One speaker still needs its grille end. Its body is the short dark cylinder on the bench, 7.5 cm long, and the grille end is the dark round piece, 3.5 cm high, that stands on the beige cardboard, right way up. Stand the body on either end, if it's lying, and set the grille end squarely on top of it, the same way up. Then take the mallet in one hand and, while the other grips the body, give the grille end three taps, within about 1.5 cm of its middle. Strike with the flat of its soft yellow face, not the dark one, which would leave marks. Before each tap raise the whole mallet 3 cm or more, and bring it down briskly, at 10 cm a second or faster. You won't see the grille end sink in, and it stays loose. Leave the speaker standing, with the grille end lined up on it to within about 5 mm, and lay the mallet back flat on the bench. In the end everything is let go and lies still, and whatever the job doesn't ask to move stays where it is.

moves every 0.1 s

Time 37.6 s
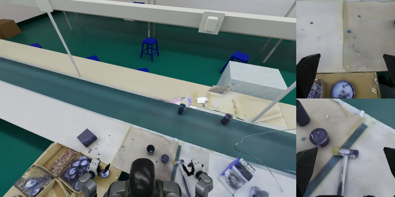C548 R567733318471560575595504532083e567725252 L429733320532557576593498463082e430731256

R499502501500499500500 L506502502
R497504502500497500500 L511503504500502500500
R494508504499494499500 L526507508501505500500
R492512506499492498500 L536510511501507501500
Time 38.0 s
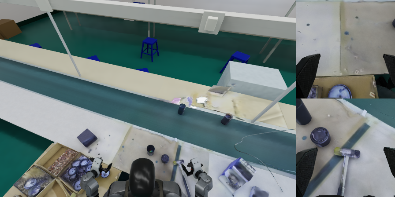C548 R566735319469560573593505536083e566725252 L434734322534556576592498461082e430732257

R487518508499488497500 L549514514501509501500e502503502
R485521510499485497500 L556517516501510501500e492487493
R480526512498482497500 L564519516500513499500
R478528513498480496500 L567515518502514497500
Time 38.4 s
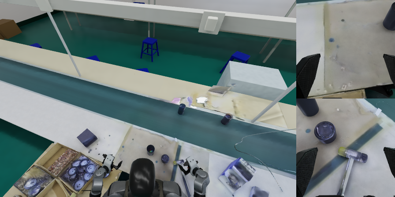C548 R561743322458563566586503552083e567726254 L451740328540557572587501451082e428730258

R474531512498479496500 L566515518503513496500
R474532512498479496500 L565516517503513496500
R473532511497479496500 L563518516502513496500
R473531510497479496500 L562520514501513497500
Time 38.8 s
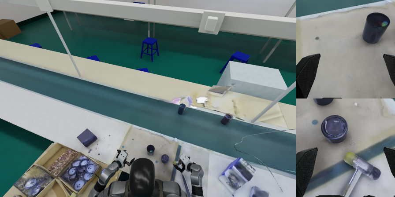C548 R552753326446566552571502571083e569727260 L473744336553551568579500438082e427732270

R474528508498481496500 L558523515500512498500
R476525506498483497500 L559523514501513499500e518517541
R480520505499486497500 L553521513501512499500e518512536
R483516504499488498500 L548519511502511499500
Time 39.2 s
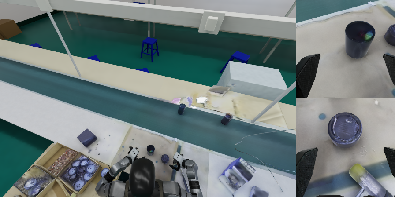C548 R545761328440569541558502582083e569729266 L490750341563549561570499429082e432738283

R488511503500491498500 L535513509502508499500
R492507502500494498500 L525508507502506500500
R495502501500496499500 L514502504502503500500
R497499502 L508497502502502499500
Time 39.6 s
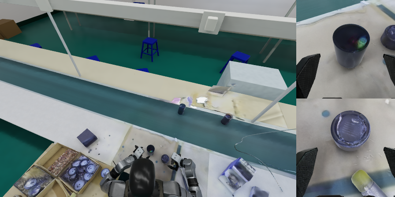C548 R543765328439571535552502586083e569730268 L499755343567549556565498424082e436740289

R499497502 L504495501
R499497502 L503494502503501499500
R499497502 L502494502
R499497502 L502494502
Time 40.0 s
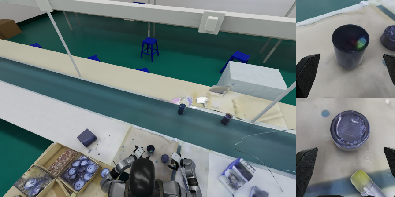C548 R543765328439571535551502586083e569730268 L500755343567548556565498424082e437740289

R499497502 L502494501
R499498502 L502495501
R499498501 L501497500
hold
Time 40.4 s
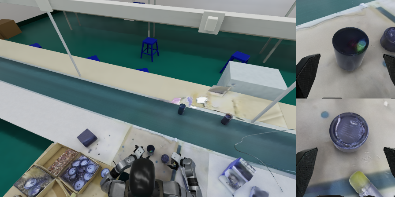C548 R542764329439571535551501586083e570730269 L500754344568547557564500424082e437740289

hold
hold
hold
R499502501 L502503502501500498500
R496504502 L504505504503500496500
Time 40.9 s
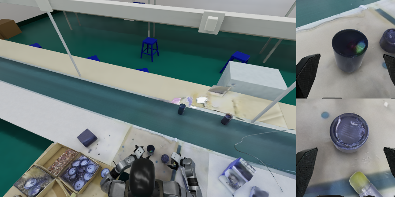C548 R542764329439571535551501586083e570730269 L500753344568546557564500423082e437740289

R491510505 L509512508507499492500
R487514506 L512516511509500489500
R485518508 L516519514512500487500
R483521508 L516520515512500487500
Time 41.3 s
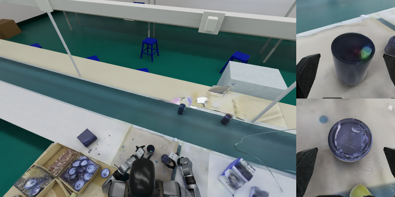C548 R538768332438570535550501587083e568732271 L505759348573529562565499424082e440743285

R485520507 L515520512510500489500
R487518506 L512518509508501492500
R490513504 L509514505506501495500
R492509503 L507509504505501496500
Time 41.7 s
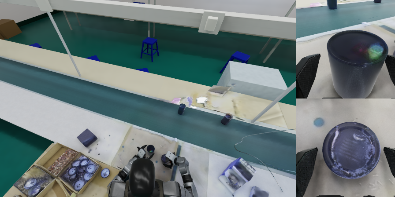C548 R534773334439571535551501586083e565735274 L508764351575517564565499424082e447746285

R495505501 L505505501502501498500
R497502501 L504502500
R497501501 L503500499
R497501501 L503500499
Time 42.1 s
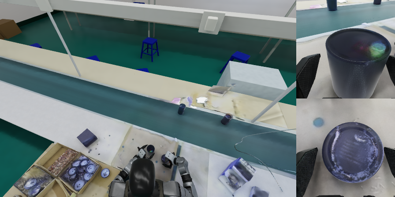C548 R533774334439571535550502586083e565735274 L509765352575515564565500424082e448747285

R498501501 L503500499
L503500499
hold
hold
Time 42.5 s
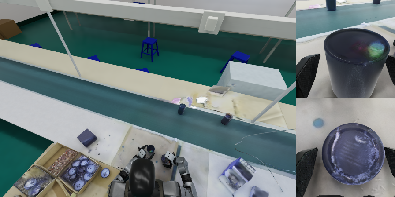C548 R533775334438571535550501586083e565736274 L509765352575515564565500424082e448747286

hold
hold
hold
R500500500500500500460 L499500500500500500460
R500500500500500500460 L500501500500500500460
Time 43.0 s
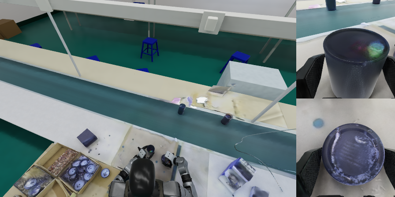C548 R533775334438571535550501586067e565736274 L509765352576515564565500424067e448747286

R500500500500500500460 L500500500500500499460
R500500499500500500460 L500500500500500500460
R500500499500500500460 L499501500500500500460
R500500500500500500460 L499501500500500500460
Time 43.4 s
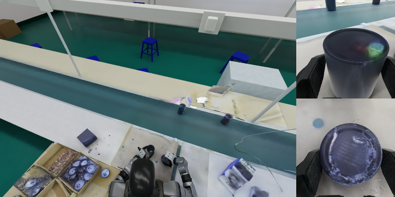C548 R533775334438571535550501586063e565736274 L509765352576515564564500424064e448747286

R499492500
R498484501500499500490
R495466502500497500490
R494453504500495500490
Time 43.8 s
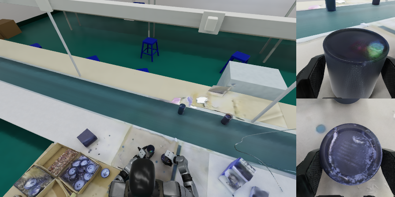C548 R532768335439571534548500588063e566734277 L509765352576514564564500423064e448747286

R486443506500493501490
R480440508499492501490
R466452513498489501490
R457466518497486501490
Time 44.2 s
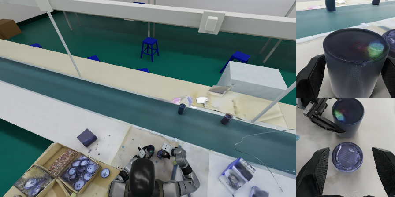C548 R526749340436570530539497592053e569729288 L509765352576514564564500423064e448747286

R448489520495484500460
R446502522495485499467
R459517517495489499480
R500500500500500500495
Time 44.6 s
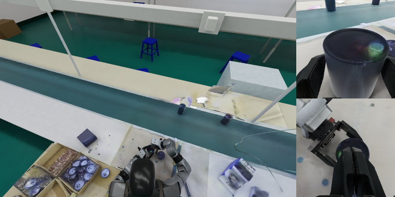C548 R507746346430570514521501598000e560726306 L509765352576514564564500423064e448747286

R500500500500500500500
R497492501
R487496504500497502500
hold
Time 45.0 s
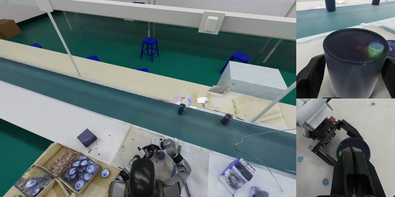C548 R506746346430570514520501598000e560726306 L509765352576514564564500423064e448747286

R500498502
R500498502
R505500501501501500540
R510501499501502500540
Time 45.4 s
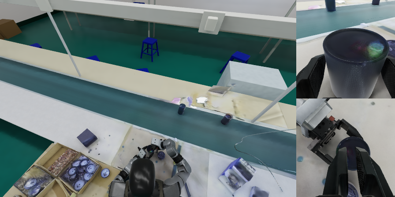C548 R507747346430570514521501598019e560726305 L509765352576514564564500423064e448747286

R521506495500503500540
R528509492501504500540
R535514489501505500540
R538516488501506500526
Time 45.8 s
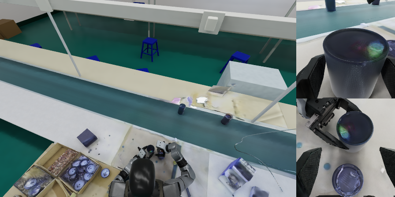C548 R518752342432571518527502596077e565728297 L509765352576514564564500423064e448747286

R540519489502506500510
R539521490502505500500
R535521492503504500500
R531520494502504500500
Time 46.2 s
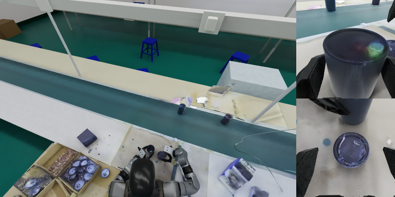C548 R530761338433571521533503594082e569729285 L509765352576514564564500423064e448747286

R523515496502503500500
R517511498502503499500
R509505499
R505502500
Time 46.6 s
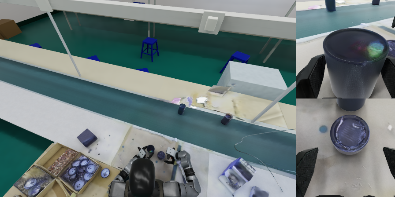C548 R535764336433571524535501594082e569730282 L509765352576514564564500423064e448747286

R503500501
R502500500
hold
hold
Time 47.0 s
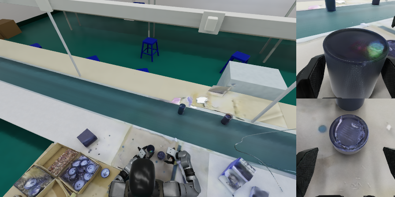C548 R535764337434571524535501594082e569730282 L509765352576514564564500423064e448747286

hold
hold
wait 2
R498504501
R495507502
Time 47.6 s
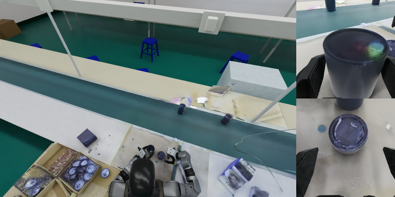C548 R535765337434571525536501593082e569730282 L509765352576514564564500423064e448747286

R487515505
R481520507
R479522507
R481522506
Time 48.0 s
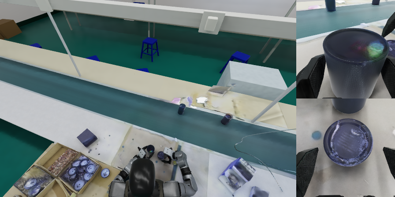C548 R529771339434570525536501593082e566734284 L509765352576514564564500423064e448747286

R485518504
R489513502
R494507501
R496503500
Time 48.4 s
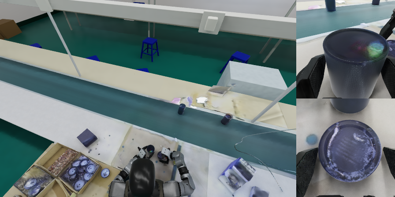C548 R527775340434571525536501593082e564735285 L509765352576514564564500423064e448747286

R497501500
R496500500
R497500500
R496500500
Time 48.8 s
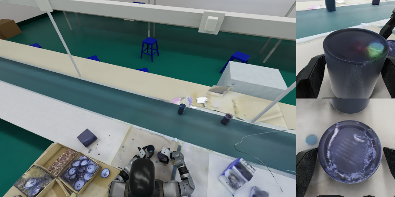C548 R526775340434571525536501593082e563736285 L509765352576514564564500423064e448747286

R498500500
hold
hold
hold
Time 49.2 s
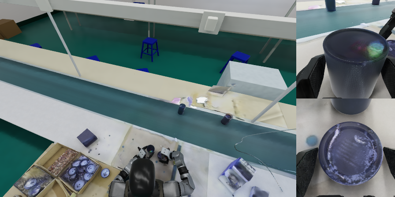C548 R526775340434571525535501594082e563736286 L509765352576514564564500423064e448747286

R499500500500499500460
R500500500500499500460
R500500500499500500460
R500500500500500500460
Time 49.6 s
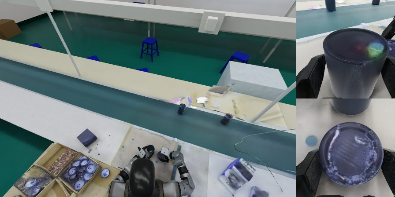C548 R526775340434571524535500594064e563736286 L509765352576514564564500423064e448747286

R500500500499500500460
R500500500500500500460
R499493500
R499486500
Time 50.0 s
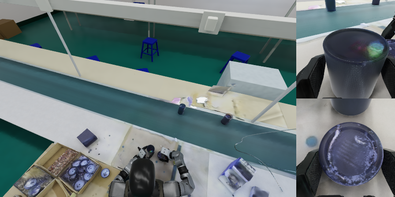C548 R526774340434571524535501594064e564735286 L509765352576514564564500423064e448747286

R497472501500499500490
R496461503500498500490
R492449504500497501490
R490443503500497501490
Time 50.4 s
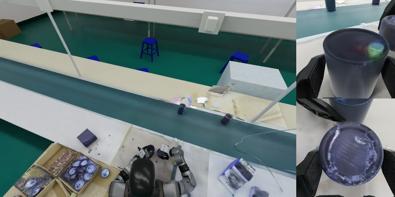C548 R524763342434572523533500595064e566732289 L509765352576514564564500423064e448747286

R479448507499495501490
R469455510499493501490
R457477514497492501490
R452496514496491500490
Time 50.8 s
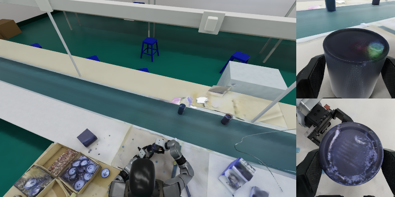C548 R511746346430570517522499597064e562727303 L509765352576514564564500423064e448747286

R465515511496494499490
R482524509498498497490
R495521505
R499514504
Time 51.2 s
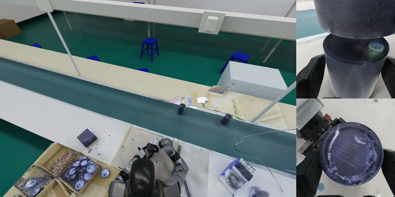C548 R504752348431571511518502598064e556728308 L509765352576514564564500423064e448747286

R501507503
R500502502
R500500502
hold
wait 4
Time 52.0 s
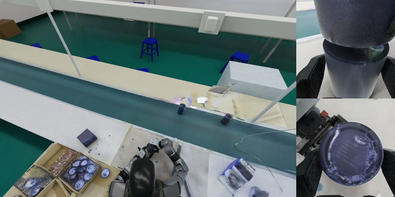C548 R504753349431572512518502598064e556728307 L509765352576514564564500423064e448747286

hold
R500502501
R501505501
R501507501
R501508501
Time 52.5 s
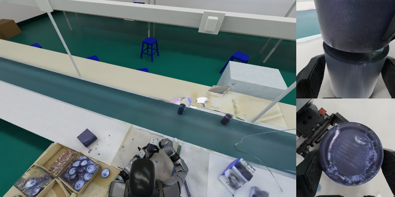C548 R505755349431572512519501598064e556729307 L509765352576514564564500423064e448747286

R500507500
R500507499
R500504500
R500502500
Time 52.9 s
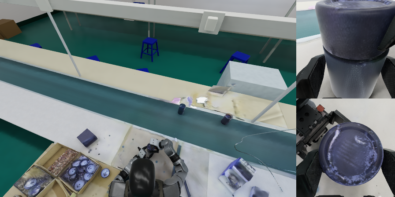C548 R505756349431571512518501598064e556730306 L509765352576514564564500423064e448747286

R500502499
R500502499
hold
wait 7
R500501499500500500519
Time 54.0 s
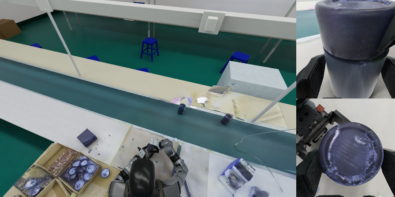C548 R505756349431571512518501598064e556730306 L509765352576514564564500424064e448747286

R500501499500500500519
R500501499500499500517
R499496502
R499496502
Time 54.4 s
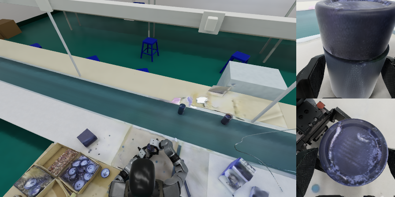C548 R505757349431572512519502598082e556730306 L509765352576514564564500424064e448747286

R500497502
R500498501
R504494500501500502500
R508491500
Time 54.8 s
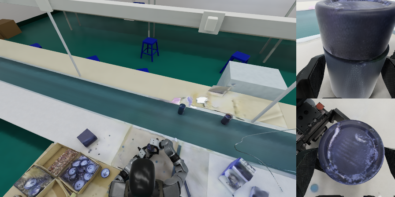C548 R506756349431571513519500598082e557729306 L509765352576514564564500424064e448747286

R516483497501500504500
R520479494500500506500
R529476488500504507500
R535476484501508507500
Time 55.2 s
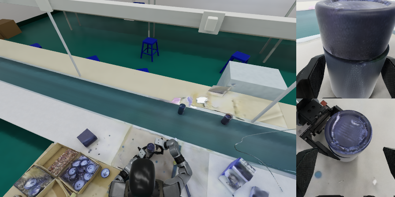C548 R514750347428568516522501598082e562728300 L509765352576514564564500424064e448747286

R542489472501519505500
R545499464501527503500
R547505459502533501500e514508422
R550503461503534499500
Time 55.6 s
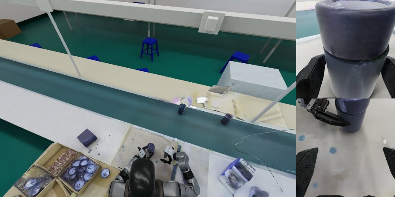C548 R530753333435567536552504586082e568731277 L509765352576514564564500424064e448747286

R551504461503535498500
R551505462503535498500
R553507461503535498500
R554508460502534496500
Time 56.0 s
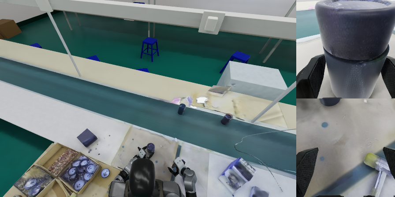C548 R544755321452566558579505561082e562731253 L509765352576514564564500424064e448747286

R553510460501533496500
R550511460500531496500
R541510466500525497500
R533509471498520497500
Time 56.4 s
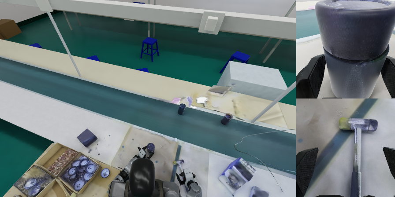C548 R561759309479565573596502526082e547729239 L509765352576514564564500424064e448747286

R519506482498511498500
R509504488497505499500
R503503492
R501503492497501500500
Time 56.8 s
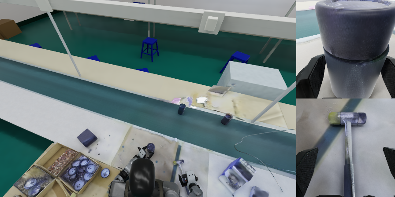C548 R565759307486565575598500518082e544729238 L509765352576514564564500424064e448747286

R501504492497501500500
R501504492497501500500
R500503495
R500502497
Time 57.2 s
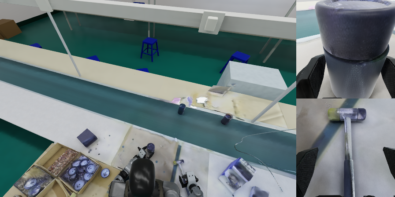C548 R565760305487566574598500517082e544728237 L509765352576514564564500424064e448747286

R499501498
hold
hold
hold
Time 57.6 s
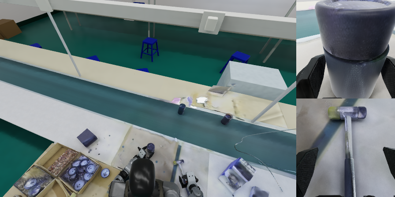C548 R565760305487567573599500517082e544728237 L509765352576514564564500424064e448747286

hold
R500506500500500500468
R501513500500500500468
R501526499500499500480
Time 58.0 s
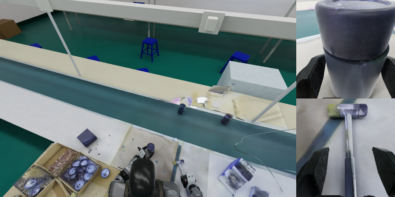C548 R565763305487567573599500517052e543729237 L509765352576514564564500424064e448747286

R501534500
R500535500
R499530500
R499520500
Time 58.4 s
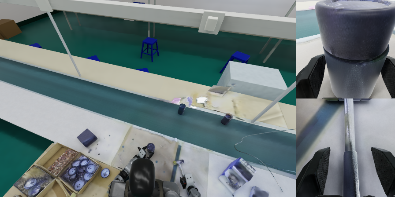C548 R566774304487567573598500518051e542731239 L509765352576514564564500424064e448747286

R499513501
R500506501
R499502502
hold
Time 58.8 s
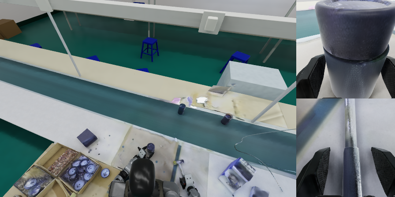C548 R566776304487567573598500518051e542732240 L509765352576514564564500424064e448747286

R499499502
R500499502
R499499502
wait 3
R500500501500500501460
R500500501500500500460
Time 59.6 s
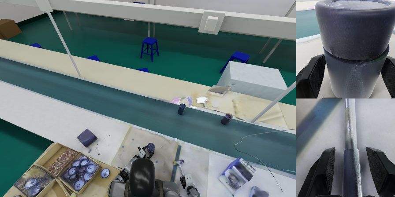C548 R566776305487567573598500518028e542732240 L509765352576514564564500424064e448747286

R500500500500500500462
R500501499500500500481
R500500499500500500482
R500500499500500500482
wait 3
R499494500501499499490
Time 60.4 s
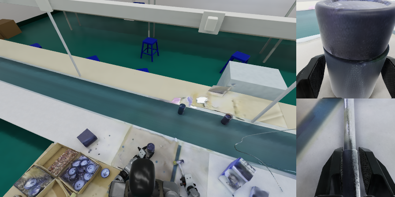C548 R566776305487567573598500518018e541732240 L509765352576514564564500424064e448747286

R499487501502498498490
R497471505506495494490
R496456511511492490490
R491443518517488485490
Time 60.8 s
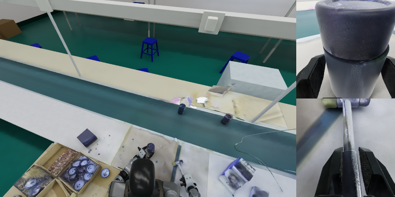C548 R565768305487564575597492523018e541730238 L509765352576514564564500424064e448747286

R487437522521485482490
R482436529525481477490
R478437532528479474490
R476444534530477472490
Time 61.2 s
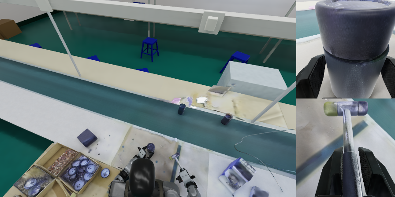C548 R559749313483546587584461537018e540729237 L509765352576514564564500424064e448747286

R475448534531477471490
R473454535531477470490
R472459535530478470490
R469467538530477471490
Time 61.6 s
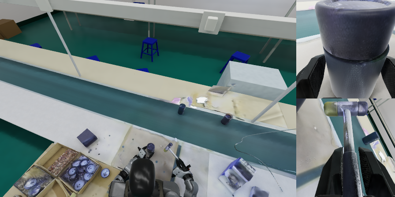C548 R550735325470523592552423536018e544735245 L509765352576514564564500424064e448747286

R467474539530477472490
R465484541529478474490
R463493541527479475490
R466501537522482479490
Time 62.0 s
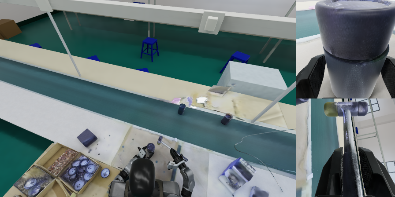C548 R540731339452508587516403517018e550742260 L509765352576514564564500424064e448747286

R468506533519484483490
R476505524514489489490
R481502517511491493490
R489496508508495497490
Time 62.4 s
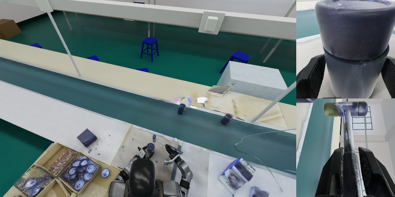C548 R533736347442506582499400507018e551744270 L509765352576514564564500424064e448747286

R493491505506497500490
R495488503505498502490
R496487503505498503490
R496487502506498503490
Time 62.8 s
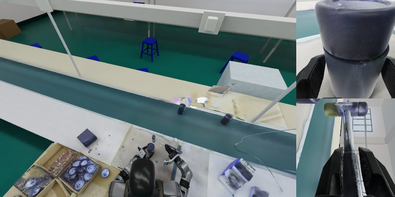C548 R533737348442506581497400506018e551744271 L509765352576514564564500424064e448747286

R496486502506498503490
R496489502504498502490
R498493501
R499495500
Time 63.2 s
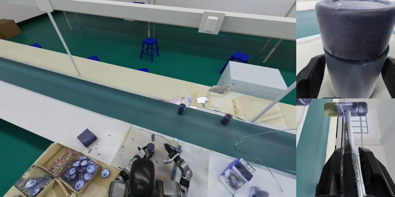C548 R532734348440502580499400502018e551744272 L509765352576514564564500424064e448747286

R500498500
hold
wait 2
R503500496498501502490
R507501492496502504490
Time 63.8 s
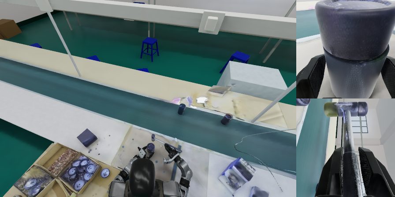C548 R532734347440502580500400503018e552744271 L509765352576514564564500424064e448747286

R515503482491503509490
R523504475488505513490
R529509469483506518490
R531513467481508521490
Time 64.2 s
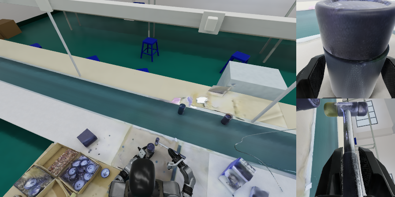C548 R538736340444506582514402517018e553742262 L509765352576514564564500424064e448747286

R529523468478508523490
R528530471477509524490
R525537474477508524490
R522542475476508524490
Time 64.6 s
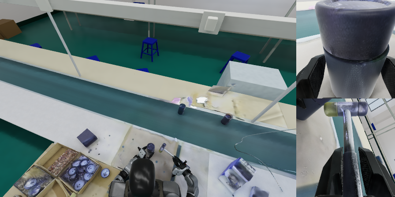C548 R548747328449515585545421541018e554736252 L509765352576514564564500424064e448747286

R520544476474508526490
R519544477472509527490
R516542480470510529490
R513539482469510530490
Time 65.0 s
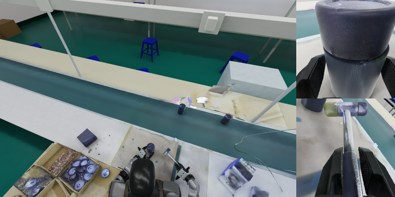C548 R552759323451525584568451554018e555734249 L509765352576514564564500424064e448747286

R510536485469510529490
R508535486469509528490
R506530488478506519490
R504525490486503511490
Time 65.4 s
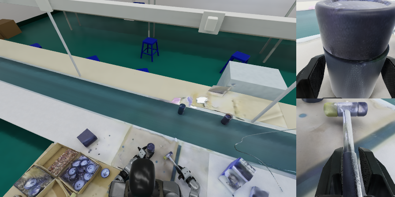C548 R555770320450536579584495555018e557733250 L509765352576514564564500424064e448747286

R502516493495501503490
R501512493497500501490
R501506493
R501506493
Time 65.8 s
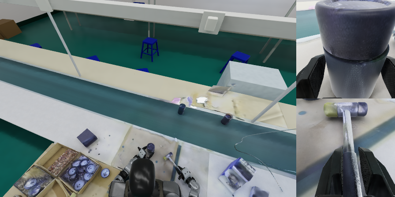C548 R555772319449536578584500555018e557734252 L509765352576514564564500424064e448747286

R502506494
R502506494
R502506494497500499490
R502506494
R502506494497500499490
R502506494
R502506494497500499490
R502506494497500499490
R502506494
R502506494
R502506494497500499490
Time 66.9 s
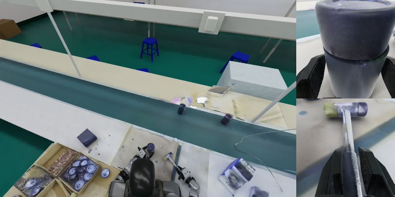C548 R555772319449536578584499555018e557734252 L509765352576514564564500424064e448747286

R501506495490499494525
R501507497483498490525
R499510496480497487520
R500515495480498488500
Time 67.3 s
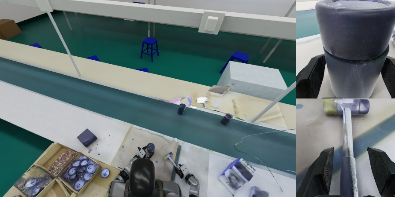C548 R555773321452551571583499556041e561731251 L509765352576514564564500424064e448747286

R502515493485499492500
R503514492489499494500
R504510492494499496500
R504508493496499497500
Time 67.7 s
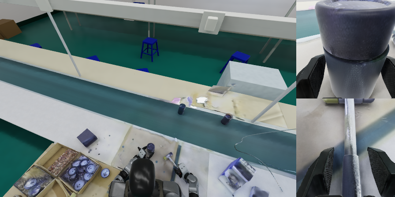C548 R554776321454559566582501557041e562729252 L509765352576514564564500424064e448747286

R505505493497499497500
R505505493497500497500
R505505492497500497500
R505505493498499498500
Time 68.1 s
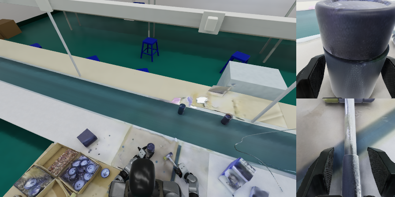C548 R554776321454560565582501557041e562729252 L509765352576514564564500424064e448747286

R504504494
R503502496
R502501498
hold
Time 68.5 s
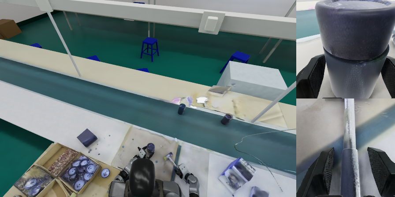C548 R555777320455561565582500557041e562729251 L509765352576514564564500424064e448747286

hold
hold
R500500500499501500460
R500500500499501500460
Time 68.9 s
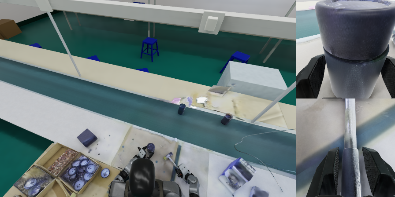C548 R555777319454561565582501557023e562729251 L509765352576514564564500424064e448747286

R500500500499501500472
R500501500500500499482
R500501500500500499482
R500500500500500500482
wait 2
R500494501502500499490
R499487501503499497490
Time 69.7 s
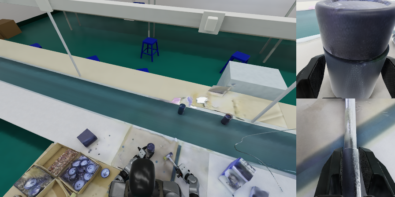C548 R555776319456562565582500557019e562728250 L509765352576514564564500424064e448747286

R497471504507497495490
R495455508512494493490
R491440514520491489490
R488433518525489486490
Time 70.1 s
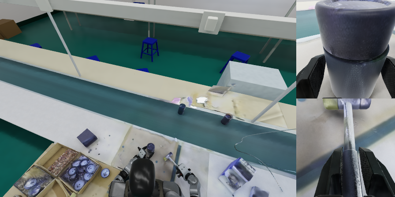C548 R555765319459560569579485560019e563724246 L509765352576514564564500424064e448747286

R483429523531487481490
R480430524535484478490
R478436524537483475490
R477442524538483475490
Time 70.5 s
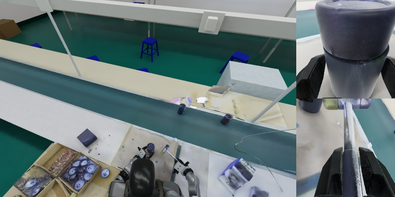C548 R550747326459545579563451560019e562722244 L509765352576514564564500424064e448747286

R475451525539484474490
R473458525539483474490
R470471526538483474490
R468481526536483475490
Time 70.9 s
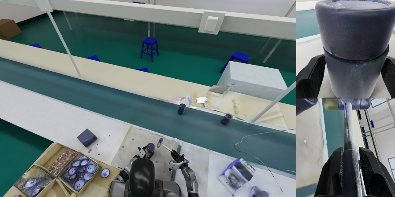C548 R542732337453518586527410533019e563729253 L509765352576514564564500424064e448747286

R469494525532485478490
R469502523528486480490
R476507517520490486490
R481507512514492490490
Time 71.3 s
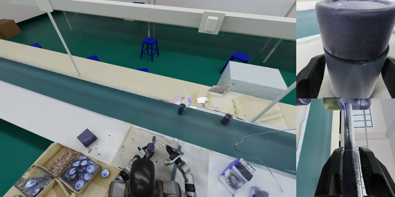C548 R534733345445505583503400508019e562736263 L509765352576514564564500424064e448747286

R488502505508495496490
R492496502505497499490
R495493500504498501490
R496491500503498502490
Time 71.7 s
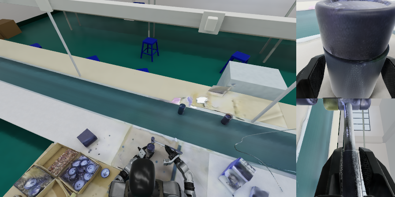C548 R533736346443505582497400504019e562737265 L509765352576514564564500424064e448747286

R496491500503498502490
R496491500503498503490
R496492501503498502490
R497494500502499502490
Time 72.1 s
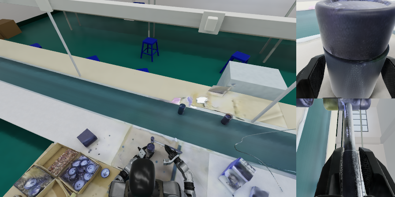C548 R532734346441502581499400502019e562737265 L509765352576514564564500424064e448747286

R498497500
hold
hold
hold
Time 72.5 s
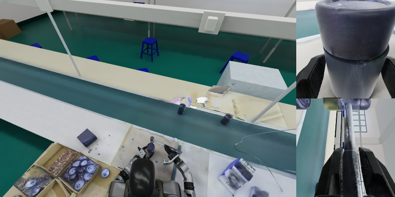C548 R531733346441501581500400501019e562737265 L509765352576514564564500424064e448747286

hold
R498490493
R495479485
R494472483
R494471486
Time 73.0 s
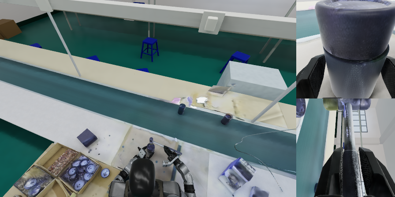C548 R529728342441502581500400502019e562736262 L509765352576514564564500424064e448747286

R498482493
R500492497
R502542500
R502587500
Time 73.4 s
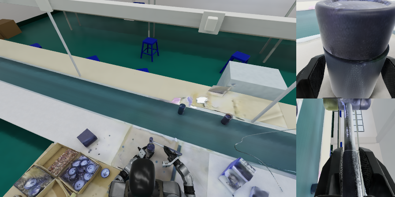C548 R530729341442497582503400499019e561736260 L509765352576514564564500424064e448747286

R500576499498500497490
R495538495496497496490
R493471496498496496490
R495437497497497497490
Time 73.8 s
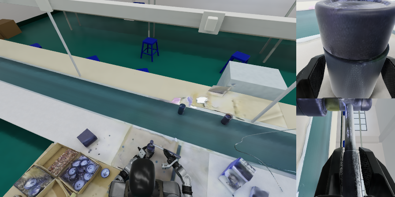C548 R530738341442502581498400501019e558738260 L509765352576514564565500424064e448747286

R497441497
R499465498
R501535500
R502581501
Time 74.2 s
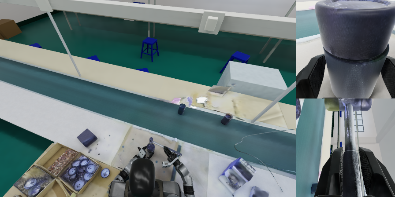C548 R530731341442497582502400498019e560737260 L509765352576514564565500424064e448747286

R500571499497500498490
R495535495496497496490
R494470496498496496490
R495435497497497497490
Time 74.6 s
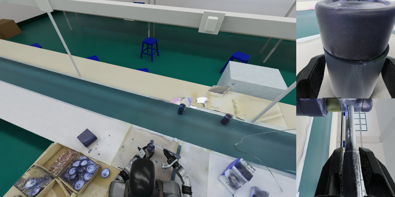C548 R530741341442501582499400501019e556739260 L509765352576514564565500424064e448747286

R497440497
R499464498501500503490
R501536499
R502581501
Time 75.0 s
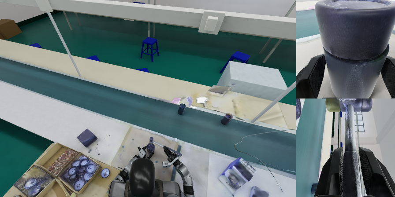C548 R530731341442498582502400499019e559737260 L509765352576514564565500424064e448747286

R500571500498500498490
R495535496496497496490
R494482496498496496490
R495458496497497497490
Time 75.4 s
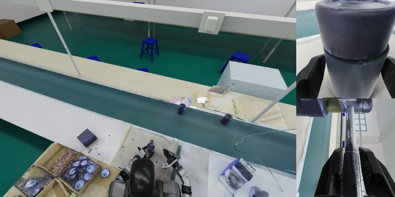C548 R529740341441502581498400501019e556739260 L509765352576514564565500424064e448747286

R497461497
R500475499
R501497500
hold
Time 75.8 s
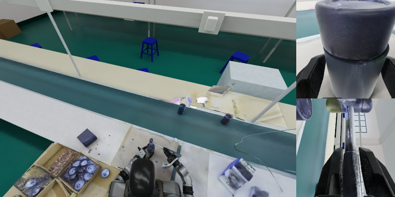C548 R529732340441501580499400501019e559738260 L509765352576514564565500424064e448747286

hold
hold
R506501495498502502490 L500499500500500500519
R512501489496503505490 L500499500500500500519
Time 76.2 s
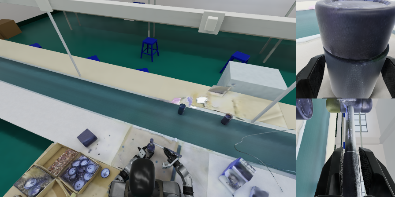C548 R530732339442502581501400503019e558737258 L509765352576515564564499423072e448747286

R523501478493505511490 L500499500500500500517
R531499470491507515490 L500497501
R539503463488510520490 L500497501
R544507460486512523490 L500498501
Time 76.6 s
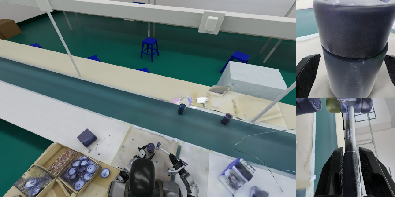C548 R541735328450506587520403517019e558729247 L509765351576515563564499423082e448747285

R542518462485513526490 L497497498
R540527464483514528490 L494496496
R535537467482515529490 L487494490
R532544468481515530490 L482492487
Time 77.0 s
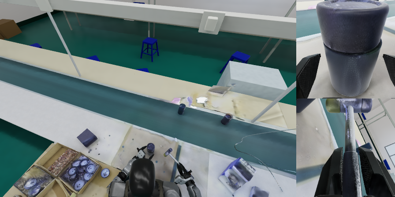C548 R555745317464511593553421530019e556722240 L507764349576515563564500423082e445746283

R528547471479515531490 L477488483499498501500
R525548471477515532490 L475483481498496502500
R519544475475517534490 L475478482493491506500
R515540479474518535490 L477474484489487509500
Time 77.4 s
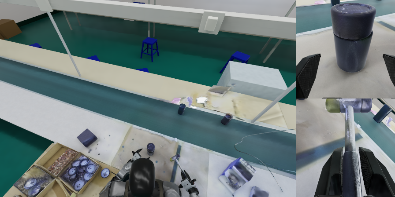C548 R563760309476525594583456533019e559720240 L498760342571522567569500428082e437742275

R510537484474518536490 L484476488490487509500
R507535487474518536490 L488483490491490508500
R502529490481512526490 L493493495495494505500
R500525491488507516490 L495499497497497503500
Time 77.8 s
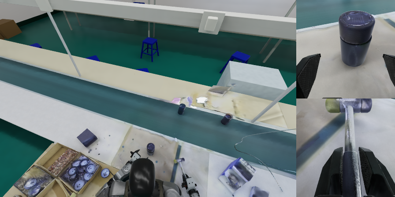C548 R566770307483541590598497521019e561717240 L494754339561533572576500435082e434740273

R498517493495501506490 L497502500
R499512494497500502490 L497502500
R497506494 L498503500
R497503495 L498502500
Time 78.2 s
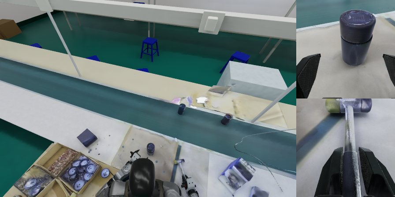C548 R566773306483543589598501518019e561719241 L494754339561534572576500435082e434740273

R497501495 L498502500
R497501495 L498502500
R497501496
R497501496
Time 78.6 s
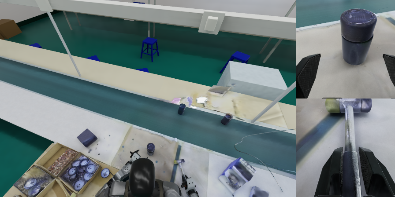C548 R566773306483543589598502518019e561719241 L494754339560534572577500436082e434740273

R497500496
R498500497
R499500498
hold
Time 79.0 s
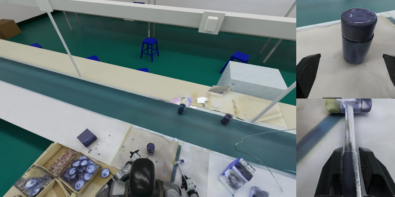C548 R565773305482544588598501520019e561719241 L493754339560534572577500436082e434740273

hold
hold
R500500500500500500540
R500500500500500500540
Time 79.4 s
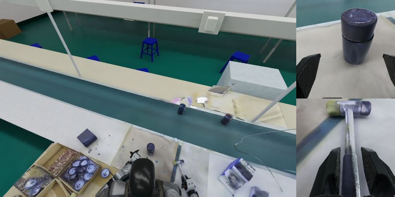C548 R565773305481542589598500520034e561719241 L493754339560534572577500436082e434740273

R500502499499500500535
R501503498499500500516
R501503499
R501502499
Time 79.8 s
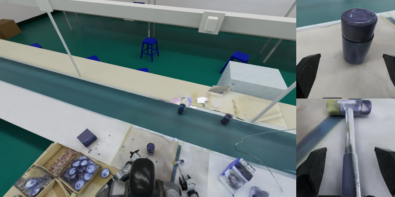C548 R565773305481543589598501520060e560719241 L493754339560534572577500436082e434740273

hold
hold
R500494499
R501488498
R501477496
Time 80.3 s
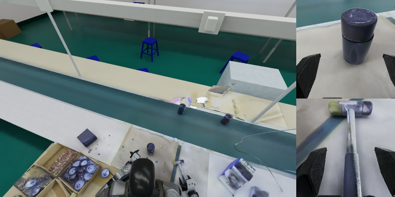C548 R565771304481544588598501521060e561716240 L493754339560534572577500436082e434740273

R502468497
R502462497
R502460499
R502466501
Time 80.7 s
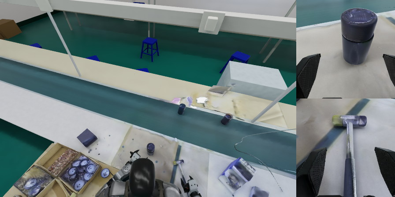C548 R566761301481545587598501521060e561706237 L493754339560534572577500436082e434740273

R502473502
R501485502
R501492501
R501497502
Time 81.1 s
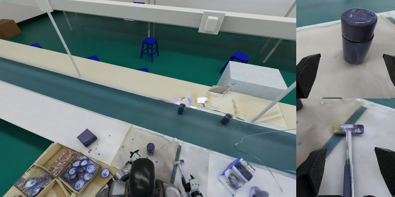C548 R566755302481543588598500521060e561701236 L493754339560534572577500436082e434740273

R501498501
hold
hold
hold
hold
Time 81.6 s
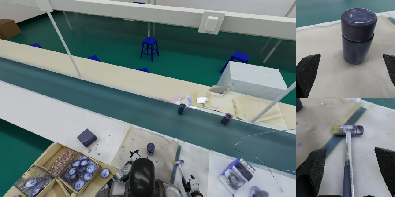C548 R566755302481543588598501521060e561701236 L493754339560534572577500436082e434740273

hold
hold
hold
hold
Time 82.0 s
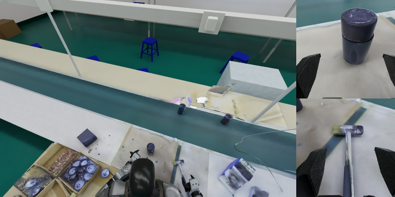C548 R566755302481543588598501520060e561701236 L493754339560534572577500436082e434740273

hold
hold
hold
hold
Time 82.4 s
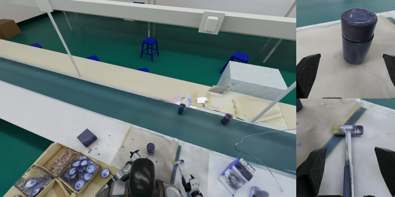C548 R566755302481543588598501521060e561701236 L493754339560534572577500436082e434740273

hold
hold
hold
hold
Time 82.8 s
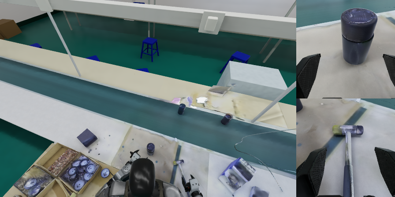C548 R566755302481543588598501521060e561701236 L493754339560534572577500436082e434740273

done
